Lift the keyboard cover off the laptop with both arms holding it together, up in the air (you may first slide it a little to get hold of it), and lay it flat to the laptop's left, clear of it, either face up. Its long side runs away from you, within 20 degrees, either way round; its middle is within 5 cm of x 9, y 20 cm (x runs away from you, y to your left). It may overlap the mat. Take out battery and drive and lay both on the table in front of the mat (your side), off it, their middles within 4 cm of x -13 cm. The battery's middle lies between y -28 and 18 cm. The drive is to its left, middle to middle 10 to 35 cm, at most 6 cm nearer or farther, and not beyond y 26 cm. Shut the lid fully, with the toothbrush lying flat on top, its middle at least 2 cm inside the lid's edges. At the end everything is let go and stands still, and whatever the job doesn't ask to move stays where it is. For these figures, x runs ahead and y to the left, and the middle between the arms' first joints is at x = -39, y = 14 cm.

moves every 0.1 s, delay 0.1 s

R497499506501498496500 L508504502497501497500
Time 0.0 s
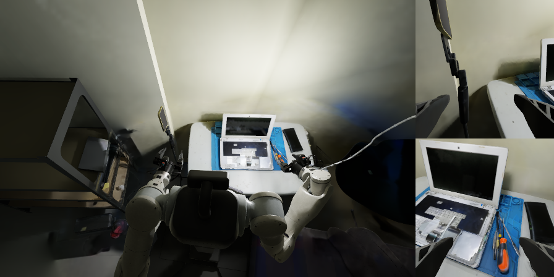C561 R607777373471559575594502535083e581763268 L460774380520527594598501479082e438749242

R494499512501496493500 L515508505493502494500
R487497526502491485460e518493504 L531516510486503488460
R483496536503488479460e525491508 L544523514481504483460
R477496541503485476460 L551524518480505480460
R477496543504485475460 L552526519478505480475
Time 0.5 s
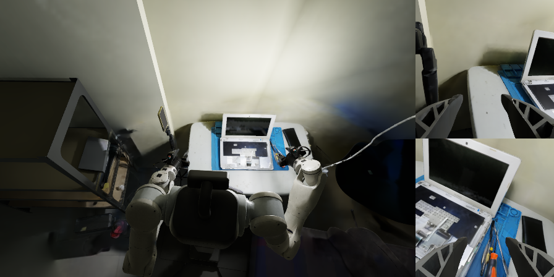C561 R603776384476563574586478546043e587761271 L474783384532543584594476477044e444758252

R476494544504485475463 L553527518477505480487
R476496544504485475480 L554527518478505479500
R477495545504485475500 L553529518477505479500
R477496544504485475500 L552530518476505480500e494511556
R477495544504485475500 L547530515480505484500
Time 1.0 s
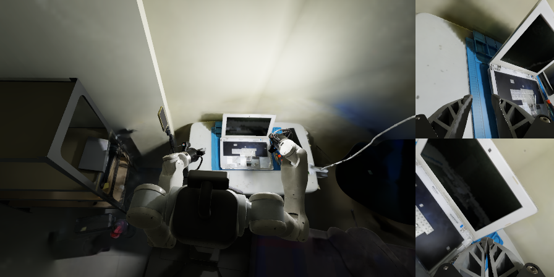C561 R593774407488566574553441562000e598756286 L502796393559556559575434488025e459769277

R477495544503485475500 L543531513482504486500
R479495543503486475500 L536528507488503491500e499500530
R480495542504487476500 L525525503494502496500e490500519
R484496530503490483500 L513520500497501499500
R489497520502493490500 L509512500
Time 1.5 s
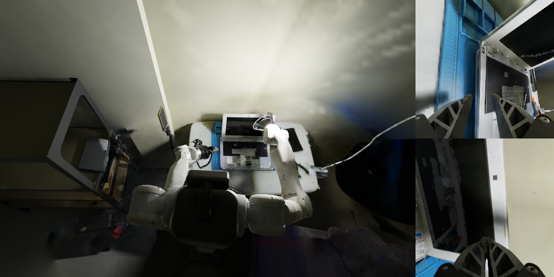C561 R583772428498565576507424565000e601750305 L520809397571555543561421500025e457770293

R496499510501497495500 L503505500e490500504
R498500503 L501502499e490500503
L498501500
hold
hold
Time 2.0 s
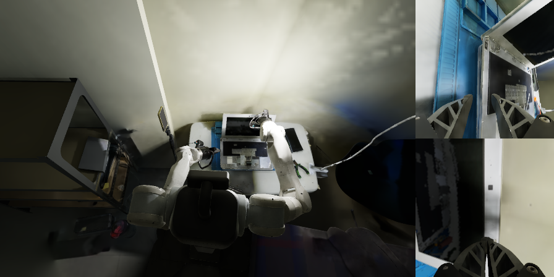C561 R581772431499564577499423564000e600749309 L521811397571555543561421501025e454770295

hold
R501501503 L502501501
R501502506 L503503501
R501505512 L506506501
R501506516 L508508501e488499508
R501507517 L510506500e487499508
R501507517 L506507499
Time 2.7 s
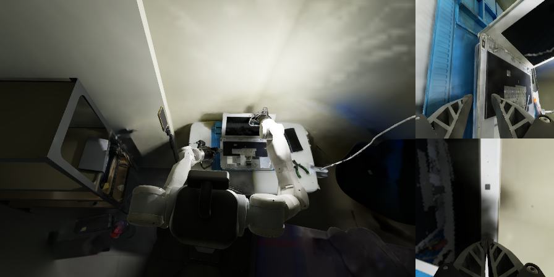C561 R581773436499564577499423564000e598749313 L524813398572555543561421500025e452770297

R501507517 L508503499
R501508516 L507501500
R501507514 L505500500500499500476e494499505
R501506511 L503500500500499501476e491499505
R501503506 L502498499500501500489
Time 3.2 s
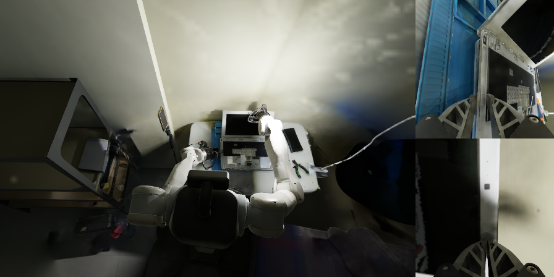C561 R581777444499564577499423564000e595749318 L527814398571556543562421501012e451770298

R501501503 L502497499500501500490
L502498499500501499490
L502499500500500500490
hold
hold
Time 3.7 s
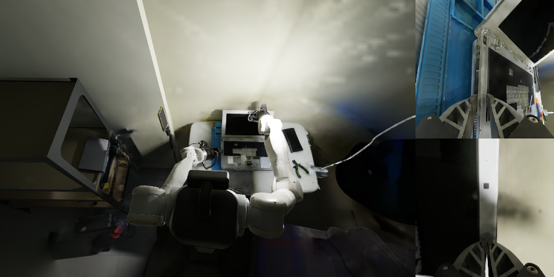C561 R581778445499564577499423564000e594749319 L527813398571556543562421501011e449770299

hold
hold
R497502491501500501500 L501498500
R495502482503499503500 L500497500500500499490
R490505461505499506500 L500494500500500497490
R487507446507499507500 L500491500500500495490
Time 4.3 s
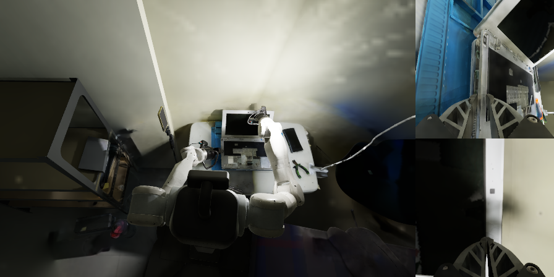C561 R579778440497561579501421561000e595751312 L527813398571556543561421501011e449769299

R482511436508497508500 L499488500500500495491e488498502
R482511433509497509500 L499486500500500495491e487498502
R483511431509498509527 L500484501501500495492
R482511431508498509527 L502481501501500493492
R483511431507498509519 L501480501500500492493
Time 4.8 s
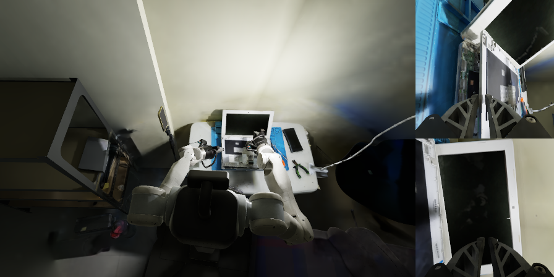C561 R571781409486544589511412546016e599754277 L528806398576548543553415501008e446769299

R483512431508498509500 L501480501500500492493
R483513433508498509500 L502479501501500493494e491499501
R483515434507498508500 L503479500501500493494e490498502
R485521448506498508500 L504480501501500493495
R485529460506499508500 L504480501500500493495
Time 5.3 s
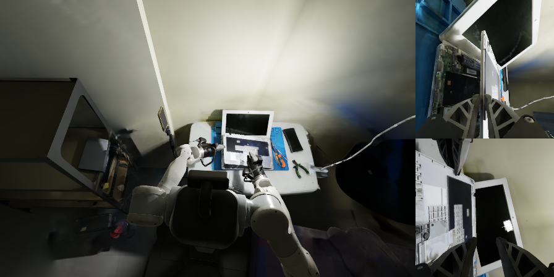C561 R561785378476525594524408530027e593745246 L530797397582538543542409501006e444769299

R487534475505499506500 L503482501500499494495
R487536483504499506500 L503485501500499495496
R493524492503499504500 L502491500500500496496e492498503
R496515495501499502500 L501494501e490498505
R499505499 L499497501
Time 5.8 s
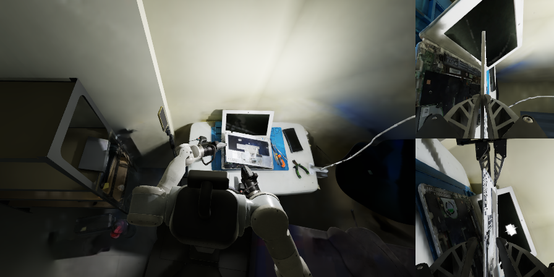C561 R556798368472514595532408523027e587746242 L531790397585531543534406501005e443769299

R499502500
hold
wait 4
R501500503
R502499506499500500500
R502499513498500499500
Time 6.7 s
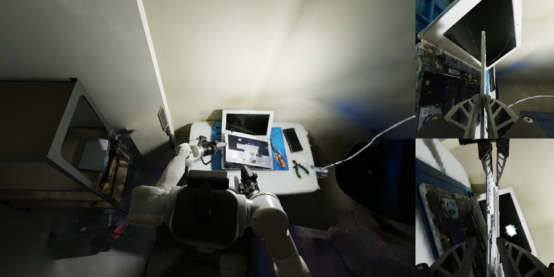C561 R555799368472514595533408523027e587747243 L531790398585531543534406501005e442768300

R503498519
R501497519
R500499515
R499500509
R500500505
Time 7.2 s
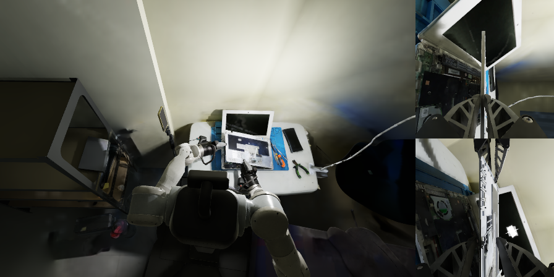C561 R555798376472515595532408524027e587750247 L531790398585531543534406501005e442768300

R500501502499500500473
R501501501499500500473
R501500500500500500487
R502500500500500500492
R502500500500500500492
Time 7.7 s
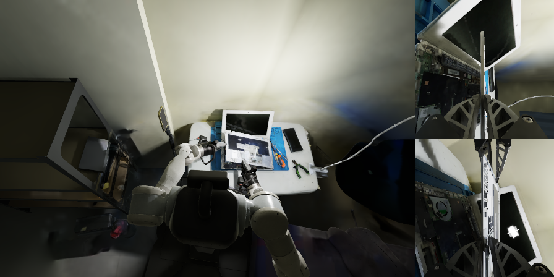C561 R555798377471516594532408525009e587751247 L531789398585531543534406501005e442768300

R502500500500500500492
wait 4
R500498500502501498492 L499501499500499499496
R499497499503501497492 L498500499500499497496
R496494498505500495493 L495498497500498493496
R493491496507500493493 L492496496501498491496
R488491494507500492493 L487497494501497491496
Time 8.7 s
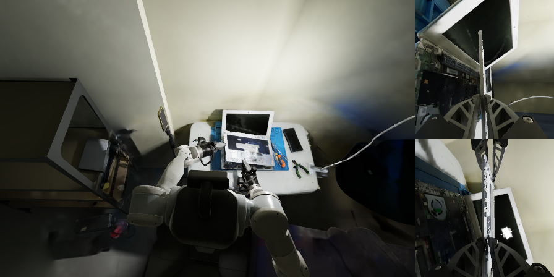C561 R555796376473511596526405519007e586751247 L530789397586526544528404501005e441768297

R484491494506499492494 L483497494500496491496
R477491494506498494494 L476497492500495491496
R471491493507497495495 L471496491501494492496
R465494491507495495495 L464496488501492494496
R462495491506493496496 L460496486501492494496
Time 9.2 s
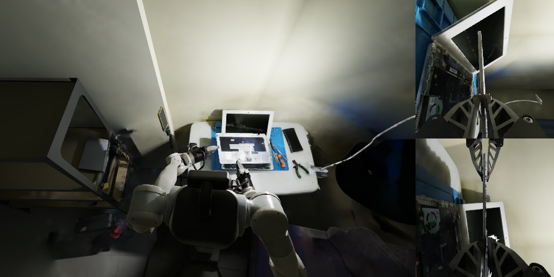C561 R545792373471503596513401507005e584751246 L519789392585513551514401502005e435767287

R459495489505491498496 L457496481501492495496
R458495488504489498496 L455497477500491496496
R459496487503487499496 L455498473500491497496
R461495487502486499496 L456498470500491498496
R464495489501485499496 L460498470500492498496
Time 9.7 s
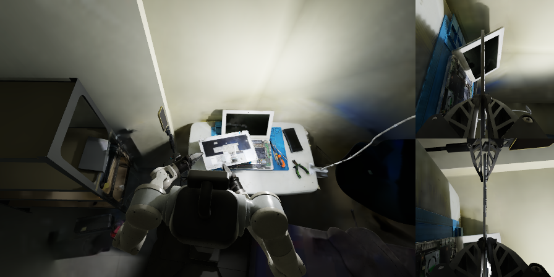C561 R526791367454499589507400502005e584753248 L496788380577508563508400503005e426760268

R467495492501484500496 L464498470499493499496
R472496499501484500496 L470498475499493499496
R475497504500484499496 L475500478499493499496
R480497511501484499496 L482500483499493498496
R484498515501485500496 L487500486499494498496
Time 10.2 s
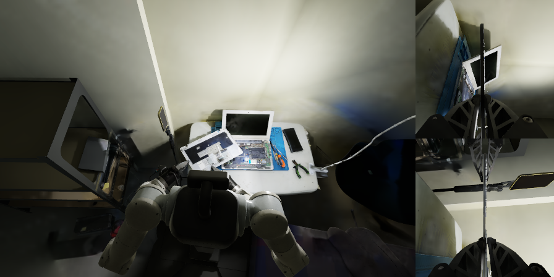C561 R511790365430500572505400505005e589755257 L479788369568508573506400505005e422749251

R488498520501485500496 L494499489499494498496
R491497521500485500496 L499499491499494498496
R495497524500485499496 L507498492499494498496
R497497525499485498496 L511498493498494499496
R500498528498486497496 L517498496497494499496
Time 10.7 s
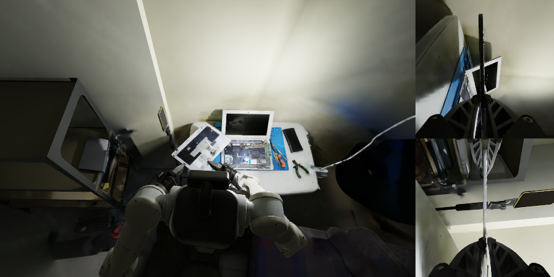C561 R507791373413501549503400508005e592759275 L475788365558508581505400507005e427746244

R501499528497487497496 L519497500496494498496
R501502531495488496496 L522497505495495498496
R501503533494489495496 L523497509494494498496
R501504533493490494496e503488554 L522496514493494498496
R501506532493491492496e503483555 L522496517492495497496
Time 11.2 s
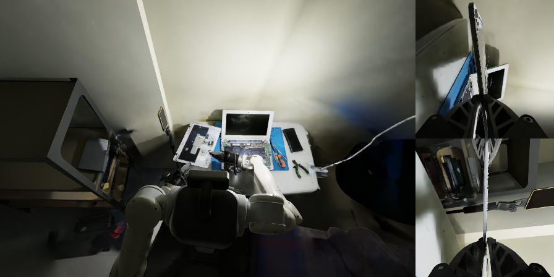C561 R509793388405511529494402518005e592759297 L483789368547517587503402518005e436748241

R500509527494491491496 L519497518493496497496
R499509525494493492496 L517496517493496497496
R498510518494495493496 L513497514494497497496
R498509513495496493496 L512497511496498496496
R497510506496497493496 L509499507496500497496
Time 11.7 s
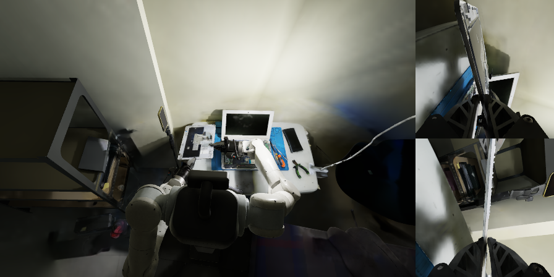C561 R510796400405525516480406529005e591752317 L489791376540529587499405532006e444754245

R498512502497497493496 L507500505496501497496
R497512498497498495514e503489512 L504500503497501498495
R498512495497498496511e505489511 L503499502
R499509494498498497508 L503498501
R499503499 L502498501
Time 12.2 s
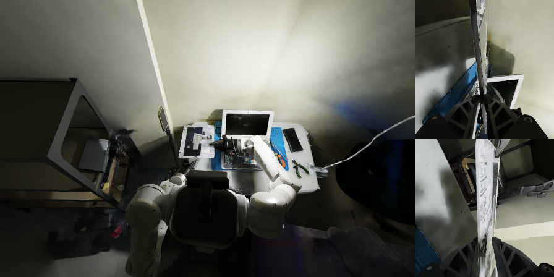C561 R509800402406533513473410533016e592747324 L490792378541533585498407537005e446756248

R499502499 L502499500
R499502498e502496503 L502499500
R498502498e502496503 L502499500
R499502498
hold
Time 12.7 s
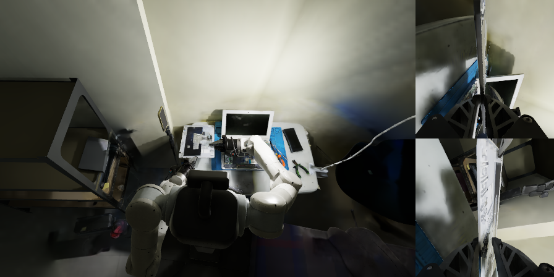C561 R509801401407533512472410533016e592746325 L491792378541533585497407537005e446756248

hold
hold
hold
hold
hold
hold
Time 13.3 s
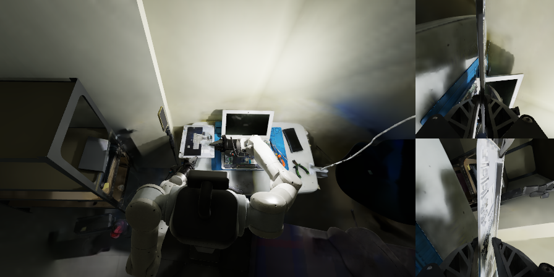C561 R509801401407534512472410533016e592745325 L491791378541532585497407537005e446756248

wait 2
R505498500500500500529 L500500500499500500496
R510497500500500500529e509490503
R517494500500500499517e513486503 L499506498497500500496
R522494500 L499512496495500500496
R526494501496504495500 L499523493491500500496
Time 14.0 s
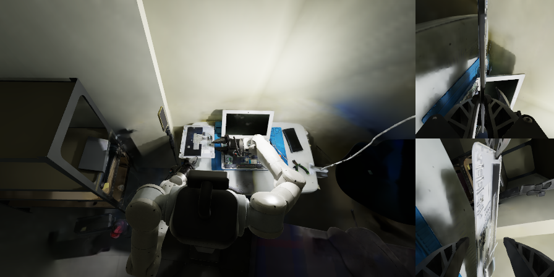C561 R514799401407534512472410533044e597742325 L491793377542534584496408539005e446756248

R528495501493508492500 L499531491488500501496
R530496501490513487500 L498534491487500501496
R530498502486517483500 L498533493487500500496
R530497500485518481500 L497531495489500501495
R530496501485518481500 L497527496490499501495
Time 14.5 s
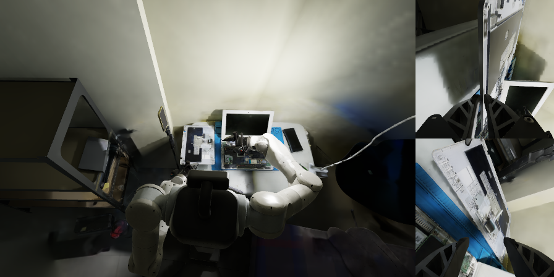C561 R531798403422557525464426557045e608733320 L491807373542550576497417556006e447758250

R530496501484518481500 L498522497492499500495
R530496502484519481500 L498517498494500500495
R530495503485519481500 L497511499496500501515
R531496503485519481500 L498508498497500501518
R529497505485518481500 L498505494498500501513
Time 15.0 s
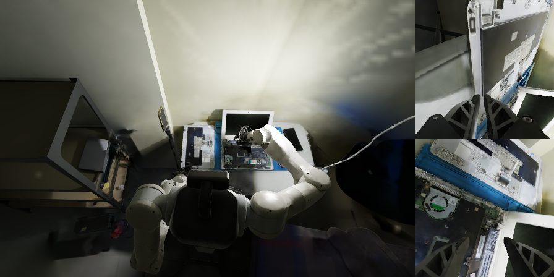C561 R548797404458587525471461587045e611725321 L491815372542558570497424565011e448760252

R529499506486518481500 L498503491
R524504511489515485500 L499499487
R519510513490512488500 L499496486
R516517515492511490500 L504488491500501501500
R513519517493509491500 L507481498500503502500
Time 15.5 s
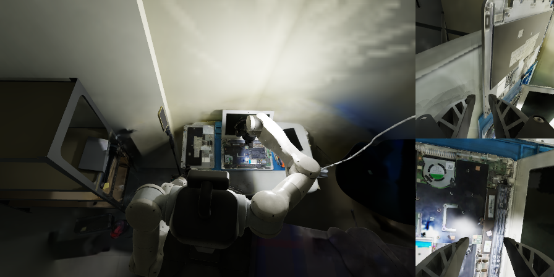C561 R560800408489599511490488599045e603723333 L492814367542559569497425566018e448758250

R511519513494507493500 L519480514500509507500
R508517511496506495500 L527483527500514511500
R506515506498503497500 L535483539502517512483
R502514502 L537490541501519514483e511526568
R501511500 L539493541501519515494
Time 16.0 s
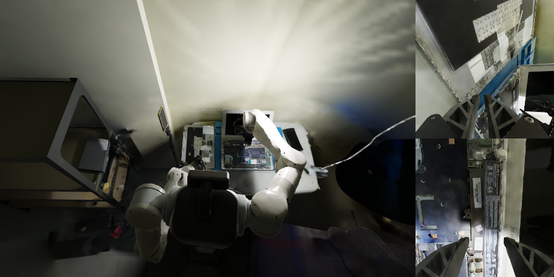C561 R564808414499600505499495600045e592725341 L505806378547566559523426563003e449765266

R500509499 L539494541500519514500
R501505500 L534502535500514511500
R500503499 L529507531500509507500
L524518521499505504500
Re499495503 L520522519
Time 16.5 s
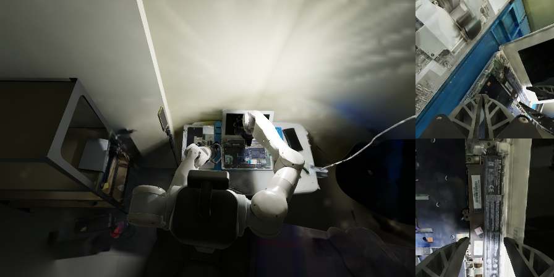C561 R564811413499600504499496600045e591726341 L523805396548573549550432553000e458770296

Re499495503 L515523513
R502500500 L512517511
L505510506
L502506502
L499503501
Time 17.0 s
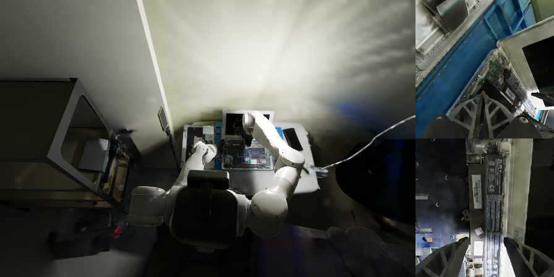C561 R564811413499600504498496600045e591725341 L530813402548574548552432553000e462769303

hold
L498501500
L498501500
L498501500
L498501500
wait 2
R500501501 L499501500
R500503502499500499500 L499502501
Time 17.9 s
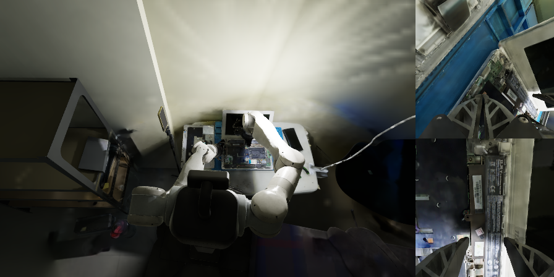C561 R564811413499600504499496600045e591725342 L530813402547574548552433553000e462769303

R500506502 L499504501
R500509501 L500506502
R501509500 L499506502
R500509499 L499505501
R500506500 L499503501
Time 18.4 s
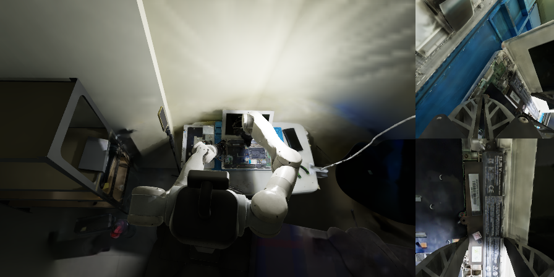C561 R564814414500600504499496600045e589726342 L530815402547574548552433553000e462769304

R501504500 L499503500
R501503499 L499503500
R501503499 L499503499
R501503499 L499503499
R501503499 L499503499
R501503499 L499503499
R501503499 L499502499
R501503498 L499502499
R501503498 L499502499
R501503498500500500460 L499503499
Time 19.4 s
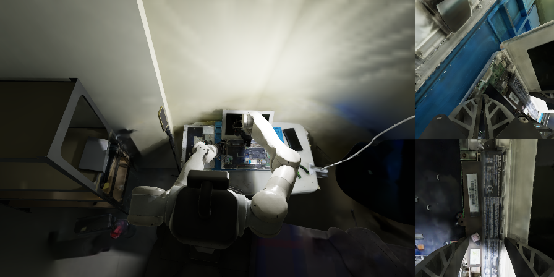C561 R564815414500600504499496600045e588726343 L530815403548574548551432553000e462769304

R501503498500500500460 L499502499
R501503501500500499463 L499502499
R501503500500500499462 L499503499
R501503500500500500462 L499503499
R501502500 L499503499
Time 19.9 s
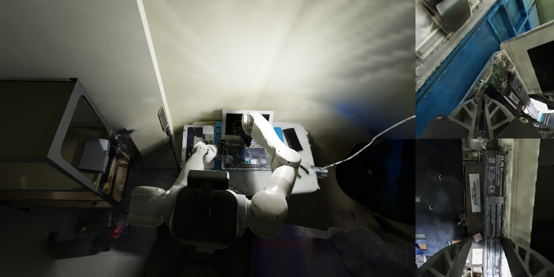C561 R564815414500600503499497600038e588726343 L530815403548574548551432553000e462769304

R501501501 L499503499
R501500501 L499504499
R501499501 L499504499
R501498501 L499504498
R501497501 L499504498
R501494501 L499504498
R501492501 L498504498
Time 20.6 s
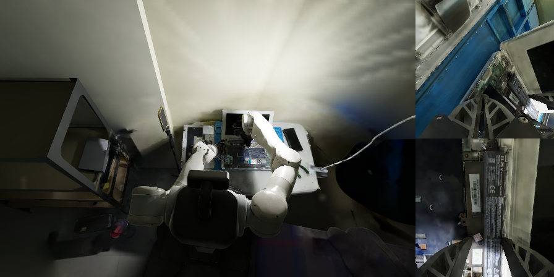C561 R564815414500600503499497600038e589726342 L531815403548573548551432552000e462769304

R501487500 L498504498
R501483500 L498504498
R504479493 L499504498
R507475487 L498504498
R514479472 L498504498
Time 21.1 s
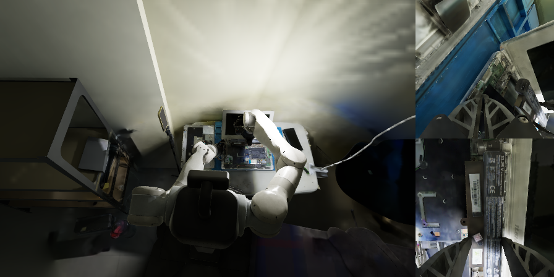C561 R566807412500600503499497600038e594723340 L531815403548573548551432552000e462769304

R517484460 L499504498
R523492448 L498504498
R525496443e541487455 L498504498
R527499441 L498504498
R527500440 L499504498
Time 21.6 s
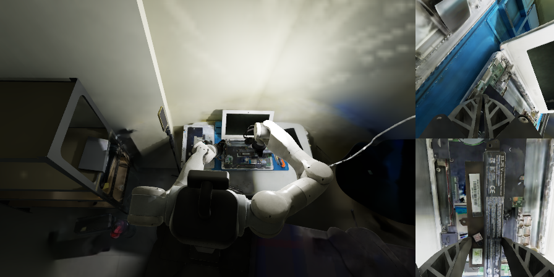C561 R578801389500600503499497600038e614717322 L531815403548573548551432552000e462769304

R526501440 L499504498
R526501440 L498504498
R524507447 L498504498
R521513453 L498504498
R515521464 L498504498
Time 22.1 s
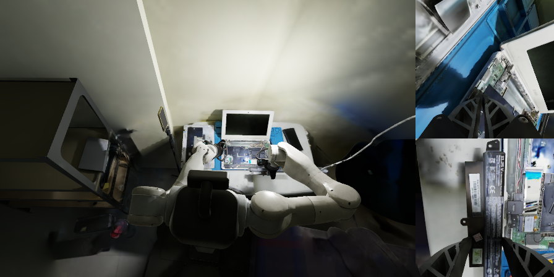C561 R591803361500600504499496600038e626708298 L531815403548573548551432552000e462769304

R510527473 L498504498
R505525484 L499504498
R504521491 L499504498
R501513498 L498504498
R500508499 L498504498
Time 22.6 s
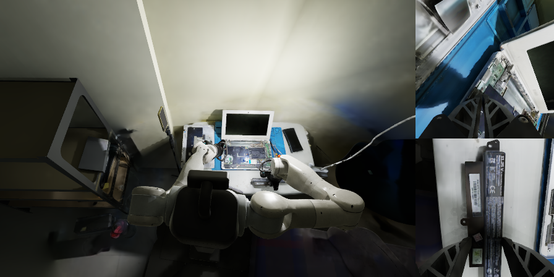C561 R595814351500600503499497600038e627707293 L531815403548573548551432552000e462769304

R500504500 L498504498
R500502500 L498504498
L499504498
L498504498
L498504498
L499504498
L499504498
L498504498
L498504498
L498504498
L499504498
L499504498
R499494501500500500514 L498504498
R499488502500501500512 L498504498
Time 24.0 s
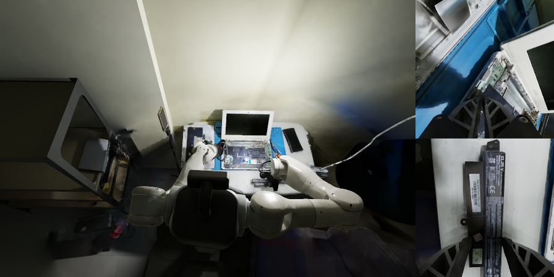C561 R595815351500600503499497600039e626708294 L531815403548573548551432552000e462769304

R497480513501503500510 L498504498
R494477522500504500500 L498504498
R488482539500507501478 L499504498
R485488551500510502478 L499504498
R483494560500512502488 L498504498
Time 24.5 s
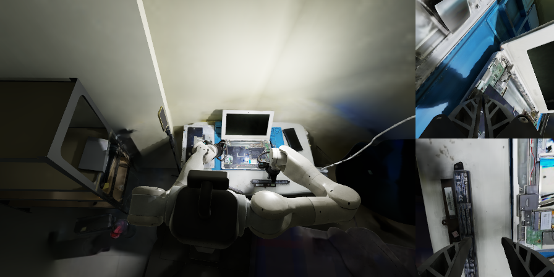C561 R591807362499600502507498600034e625710300 L531815403548573548551432552000e462769304

R483498563500514501500 L498504498
R483502560499513501500 L498504498
R485504556499511502500e470524542 L499504498
R490510543500508501500e473521531 L499504498
R493516530500505501500 L498504498
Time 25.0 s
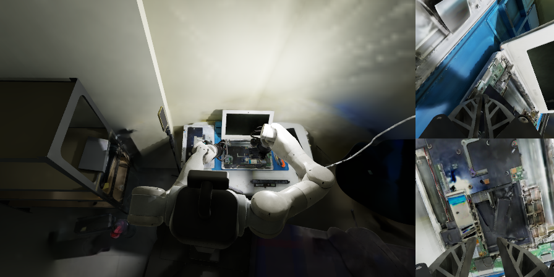C561 R583807392496600502526500596028e613720322 L531815403548573548551432552000e462769304

R497516514 L498504498
R500512506 L498504498
R502508500 L499504498
R501504499 L499504498
R501502499 L498504498
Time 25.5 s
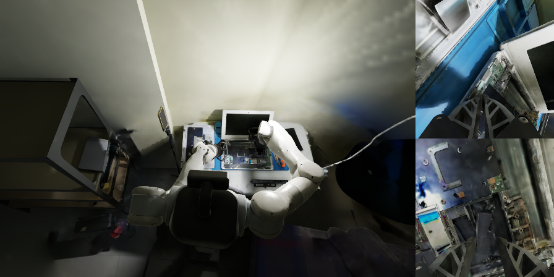C561 R581813398496600502529500596028e607725327 L531815403548573548551432552000e462769304

L498504498
L498504498
L499504498
L498504498
L498504498
L499504498
L499504498
R500502500 L498504498
R500503500 L498504498
R500507499500501500500 L498504498
R500509499 L499504498
R500509499 L499504498
R500507500 L498504498
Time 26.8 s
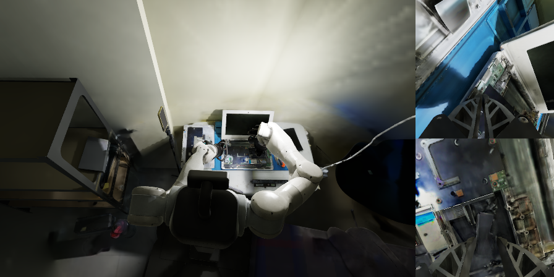C561 R581816397496600502530500595028e607726327 L531815403548573548551432552000e462769304

R500504500 L498504498
R499502500 L498504498
R499501501500500500472 L499504498
R499500501500500501472 L499504498
R499500499500500501484 L498504498
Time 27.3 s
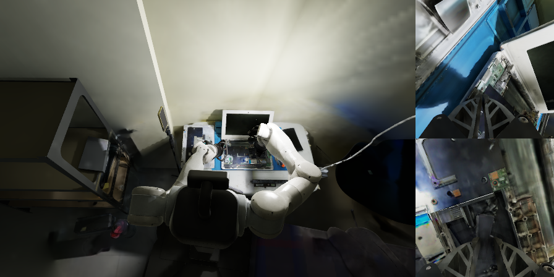C561 R581818397496600502530500595017e606727327 L531815403548573548551432552000e462769304

R500500499500501500484 L498504498
R500500499500501500484 L498504498
L498504498
L498504498
L499504498
L498504498
L498504498
L498504498
L499504498
L499504498
R500497500 L498504498
R500494500 L498504498
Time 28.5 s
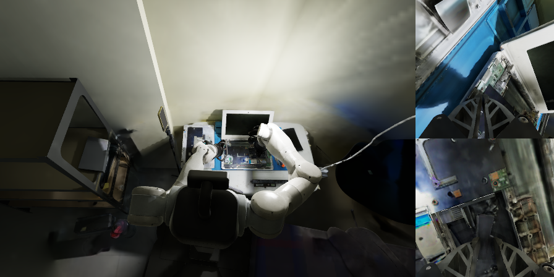C561 R581818397496600502531500595017e607727327 L531815403548573548551432552000e462769304

R497485496500498500490 L499504498
R495478492500496500490 L498504498
R489477480500492500490 L498504498
R483478469500488500490 L498504498
R475486456500484500490 L498504498
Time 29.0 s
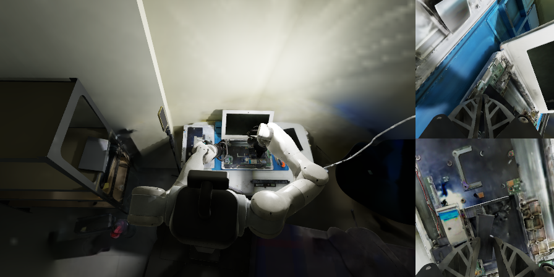C561 R578810391495600501523500597017e611723323 L531815403548573548551432552000e462769304

R472493450500481500490 L499504498
R470499444500480500490 L499504498
R469500444500479500490 L498504498
R472507447500482500490 L498504498
R475512453500485500490e503509485 L498504498
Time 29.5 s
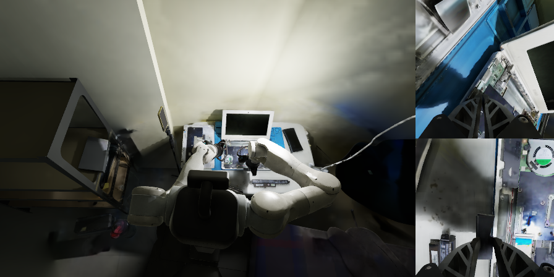C561 R564808365496600500491500600017e618720313 L531815403548573548551432552000e462769304

R482519464499491500490e499514490 L498504498
R486523475499495501490 L499504498
R494520488 L499504498
R497515493 L498504498
R500508500 L498504498
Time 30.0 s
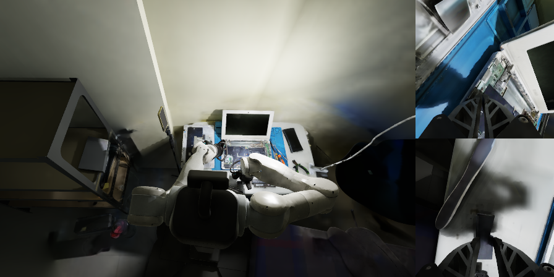C561 R558817351495600499479500598017e618724309 L531815403548573548551432552000e462769304

R500504500 L498504498
R500501502 L498504498
L498504498
L499504498
L499504498
L498504498
L498504498
L498504498
L499504498
L498504498
L498504498
R500493501500500500514 L499504498
R501487503500500500514 L499504498
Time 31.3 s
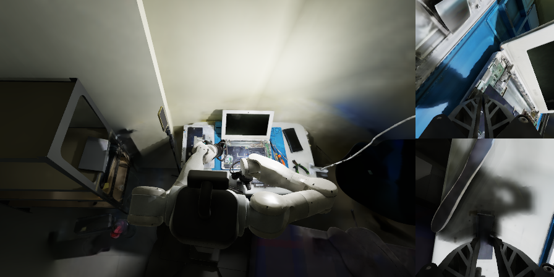C561 R557818352496600499478500598018e618725310 L531815403548573548551432552000e462769304

R504477519503502500511 L498504498
R506469532505503500500 L498504498
R509463550507505500540 L498504498
R511462560508505500540 L498504498
R512461566509506500534 L499504498
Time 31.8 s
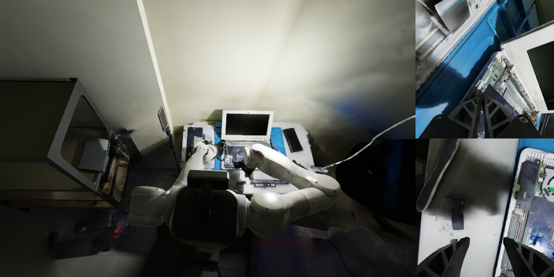C561 R560805366496600505482494598053e618721313 L531815403548573548551432552000e462769304

R512461565509506500515 L498504498
R512461565509506500505 L498504498
R513461565508506500500 L498504498
R513461565508506500500 L499504498
R513460565509506500500 L499504498
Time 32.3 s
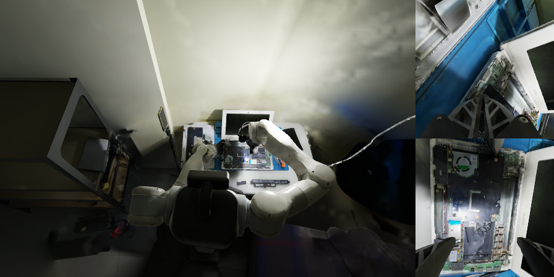C561 R566786398498598519492481598077e613717324 L531815403548573548551432552000e462769304

R512464562508505500500 L498504498
R511468561507505500500 L498504498
R507480556505504500500 L498504498
R505490552503502500500 L499504498
R503501544 L499504498
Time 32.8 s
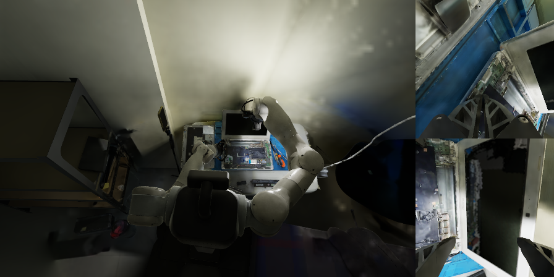C561 R571772428499595530498470595077e602714337 L531815403548573548551432552000e462769304

R503508537 L498504498
R502517524 L498504498
R503522515 L498504498
R503524508 L499504498
R501523505 L499504498
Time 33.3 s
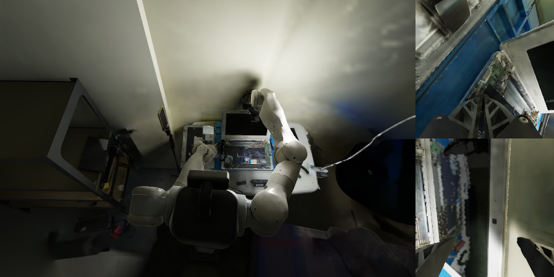C561 R571778442500595531498469595077e589714347 L531815403548573548551432552000e462769304

R501515503 L498504498
R501508501 L498504498
R501503501 L498504498
R500502500 L498504498
L499504498
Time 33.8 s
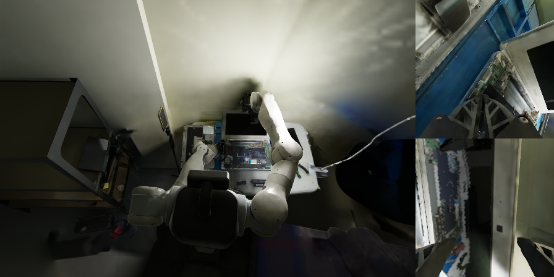C561 R571783444500595531499469595077e586716348 L531815403548573548551432552000e462769304

L499504498
L498504498
L498504498
L498504498
L499504498
R500499498 L498504498
R500499495 L498504498
R500495487498500500500 L499504498
R499492480496500500500 L498504498
R499486473495500500500 L498504498
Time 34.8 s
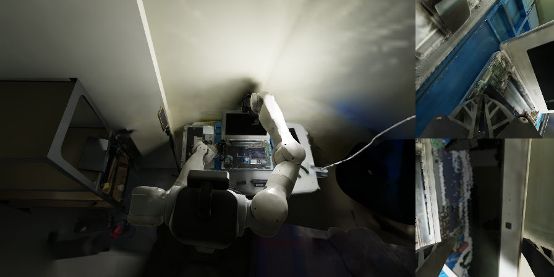C561 R572782440500596530499470596078e590716346 L531815403548573548551432552000e462769304

R498483465493500500500 L498504498
R498484457492499500500 L496501496
R498487453491499500500 L493498495
R498491449489499501500 L483489489
R498495446489499501500 L476480486
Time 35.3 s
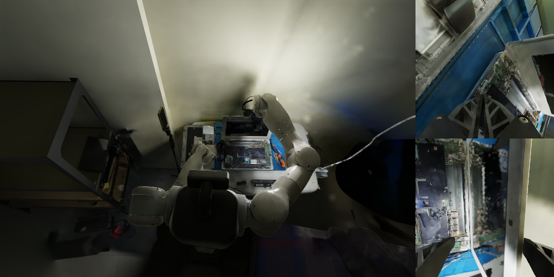C561 R572774421500598518499482598079e601712338 L528815401547575547552433553000e460769302

R499500446489500500500e522486482 L468472480
R499504447489500500500e520485483 L463469475
R500512448491499499500 L458471471
R500515451494499499500 L459469470
R499523452496499500500 L457471469
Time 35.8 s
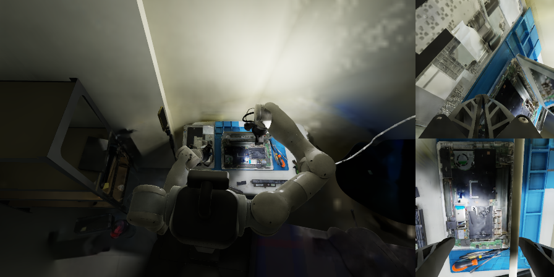C561 R572774396500600503500497600078e612708329 L509804388547575547552434554000e449770289

R499528454 L458470470
R499534457e514500478 L465475475e481492471
R499537460e510500481 L473479480
R500539466 L485486488
R500541470 L494492496
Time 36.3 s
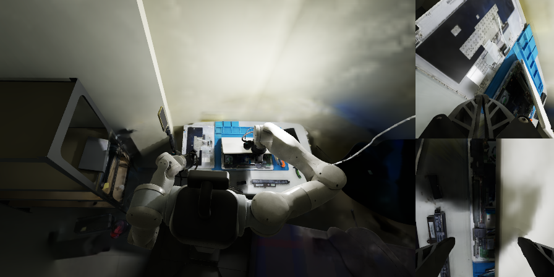C561 R572789377500600502499498600078e619710317 L491794375547575547552434554000e439767274

R500539476 L500495499
R500536480 L501496500
R499529486 L501496501e491498503
R500524490 L501496501e489498504
R500517494 L502496501
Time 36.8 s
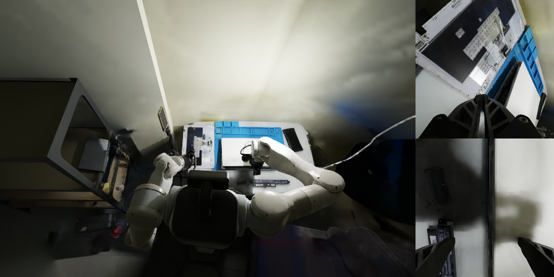C561 R572806369500600501499499600078e620715314 L489793374547575547552434554000e436766273

R500513496 L503497500
R499509497 L502498500
R499507498
R499505498
R499504498 Le491498503
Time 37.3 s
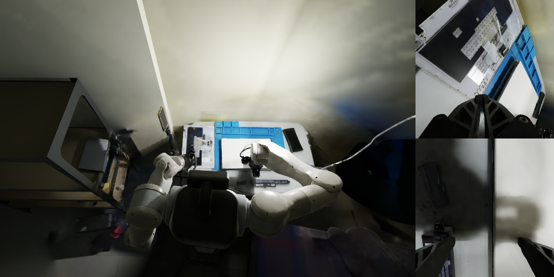C561 R572811368500600501499499600078e619717314 L490792374547574548552433553000e435766274

R499502499 Le492498503
R499502498
R499502498
R499502498
R499502498
R499502498
R499502498
R499502498
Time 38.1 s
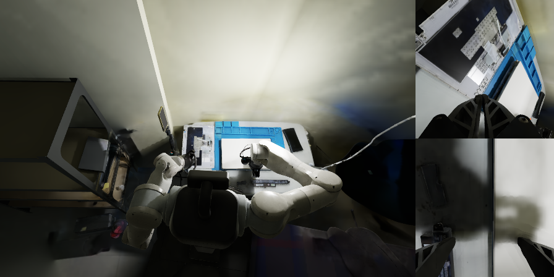C561 R572811368500600501499499600078e619717314 L490792374547574548552433553000e433765274

R499502498
R499502498
R498498497
R496495496
R486490489499502503460
R476486484500504505460
R463489476502510512466
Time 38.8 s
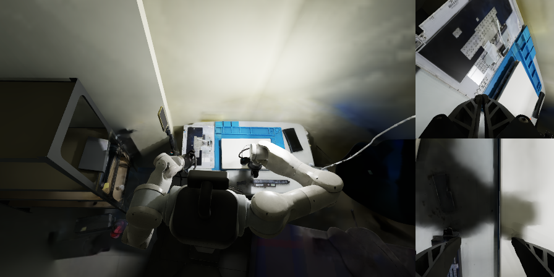C561 R568809365498600500501500600054e620716312 L490792374547574548552433553000e433765274

R454494470504515519486
R453499465503517522495
R452501464503518523500
R459507468502514518500
R466513470501509512500
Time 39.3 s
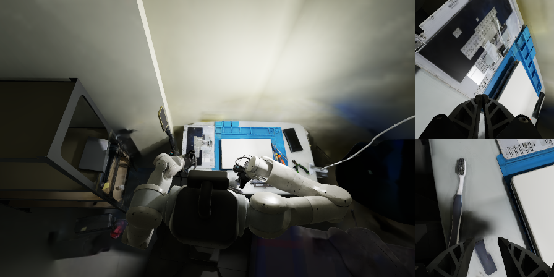C561 R545807351466593513530498595030e623718299 L490792374547574548552433553000e433765274

R477513481500504506500
R485512486
R493507495
R498504497
hold
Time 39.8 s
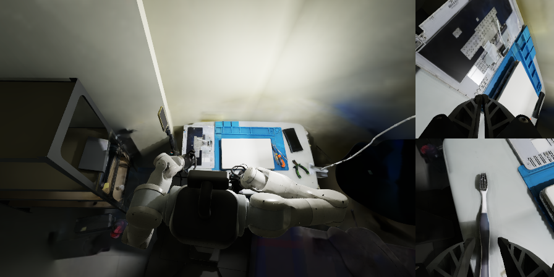C561 R537812344459590515535500594030e623721297 L490792374547574548552433553000e433765274

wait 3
R500503500
R500505500
R499508499
R499511499
R499511499
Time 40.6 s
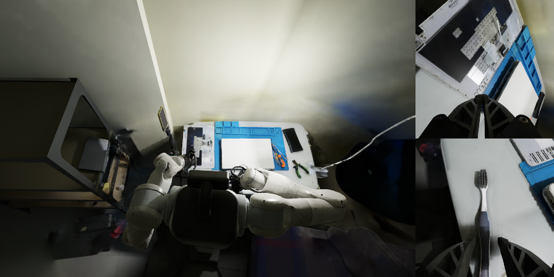C561 R537814344460590515535500594030e622723297 L490792374547574548552433553000e433765274

R500510500
R499506500
R500503500
R499501500500499501470
R499500500500499501470
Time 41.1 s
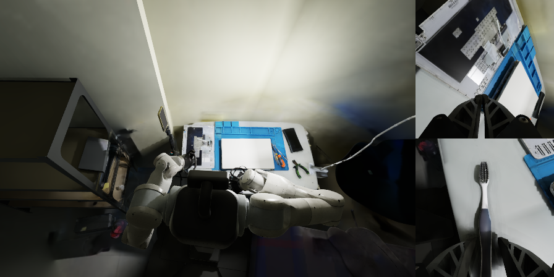C561 R537818344459590515535500594023e621724298 L490792374547574548552433553000e433765274

R500500500500500500484
R500499500500500500485
R500499500500500500485
R500499500500500500485
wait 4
R500496500
R500492500
R501483505
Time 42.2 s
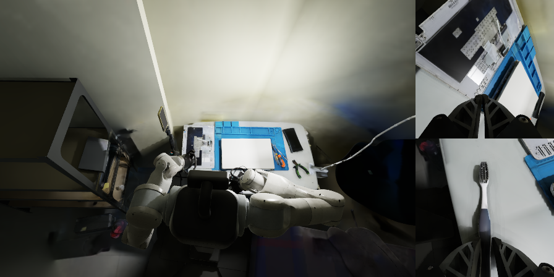C561 R537817343459590515535500594016e622723298 L490792374547574548552433553000e433765274

R502476508
R508472521
R513472530
R521480546
R525489554
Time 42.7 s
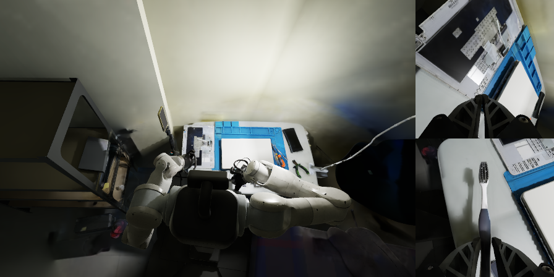C561 R540806351459590514534501594016e623719299 L490792374547574548552433553000e433765274

R528495561
R529498562
R528500561
R527502558e487514523
R522506545e487515519
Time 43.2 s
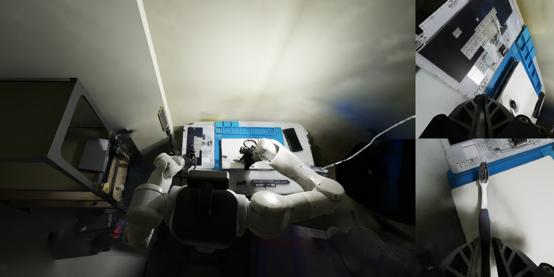C561 R554804379459590514534501594016e620721308 L490792374547574548552433553000e433765274

R517510534
R509513518
R505512509
R501509502
R501506500
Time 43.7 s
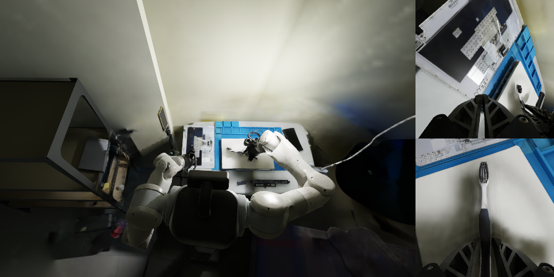C561 R559808391459590515535500594016e615725315 L490792374547574548552433553000e433765274

R500503500
R500502500
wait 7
R500499500
R500493500500500500519
R500486500500500500519
R507476495500500500515
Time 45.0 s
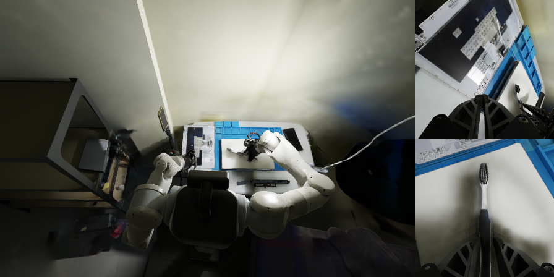C561 R559808391459590515534500594025e616725314 L490792374547574548552433553000e433765274

R514469490
R526466481
R533465473
R535469472
R532473473
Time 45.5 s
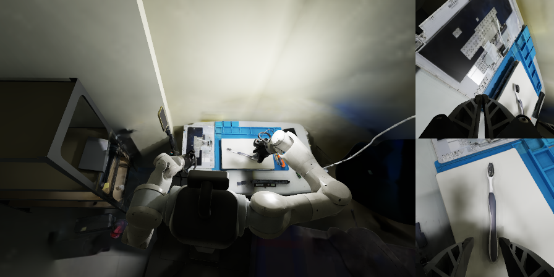C561 R571793382460590515535500594033e623715304 L490792374547574548552433553000e433765274

R520482482
R511490490
R502495495
R501498498
R498499500
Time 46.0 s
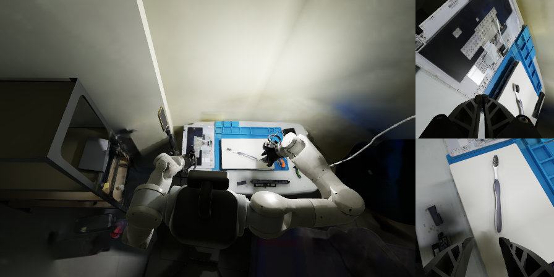C561 R579787375460590515535500594033e626707295 L490792374547574548552433553000e433765274

hold
hold
hold
hold
hold
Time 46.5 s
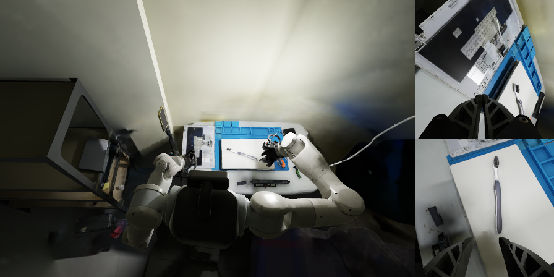C561 R579787375459590515534500594033e626707295 L490792374547574548552433553000e433765274

hold
hold
hold
hold
hold
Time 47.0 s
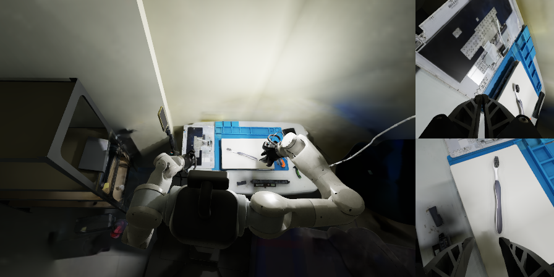C561 R579787375459590515534500594033e626707295 L490792374547574548552433553000e433765274

hold
hold
hold
hold
hold
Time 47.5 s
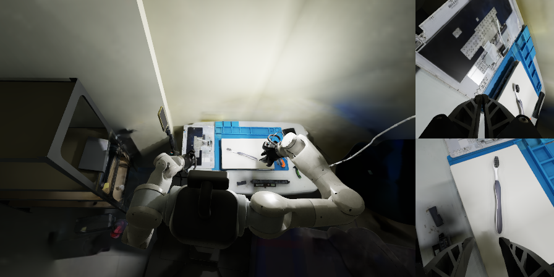C561 R579787375459590515534500594033e626707295 L490792374547574548552433553000e433765274

done
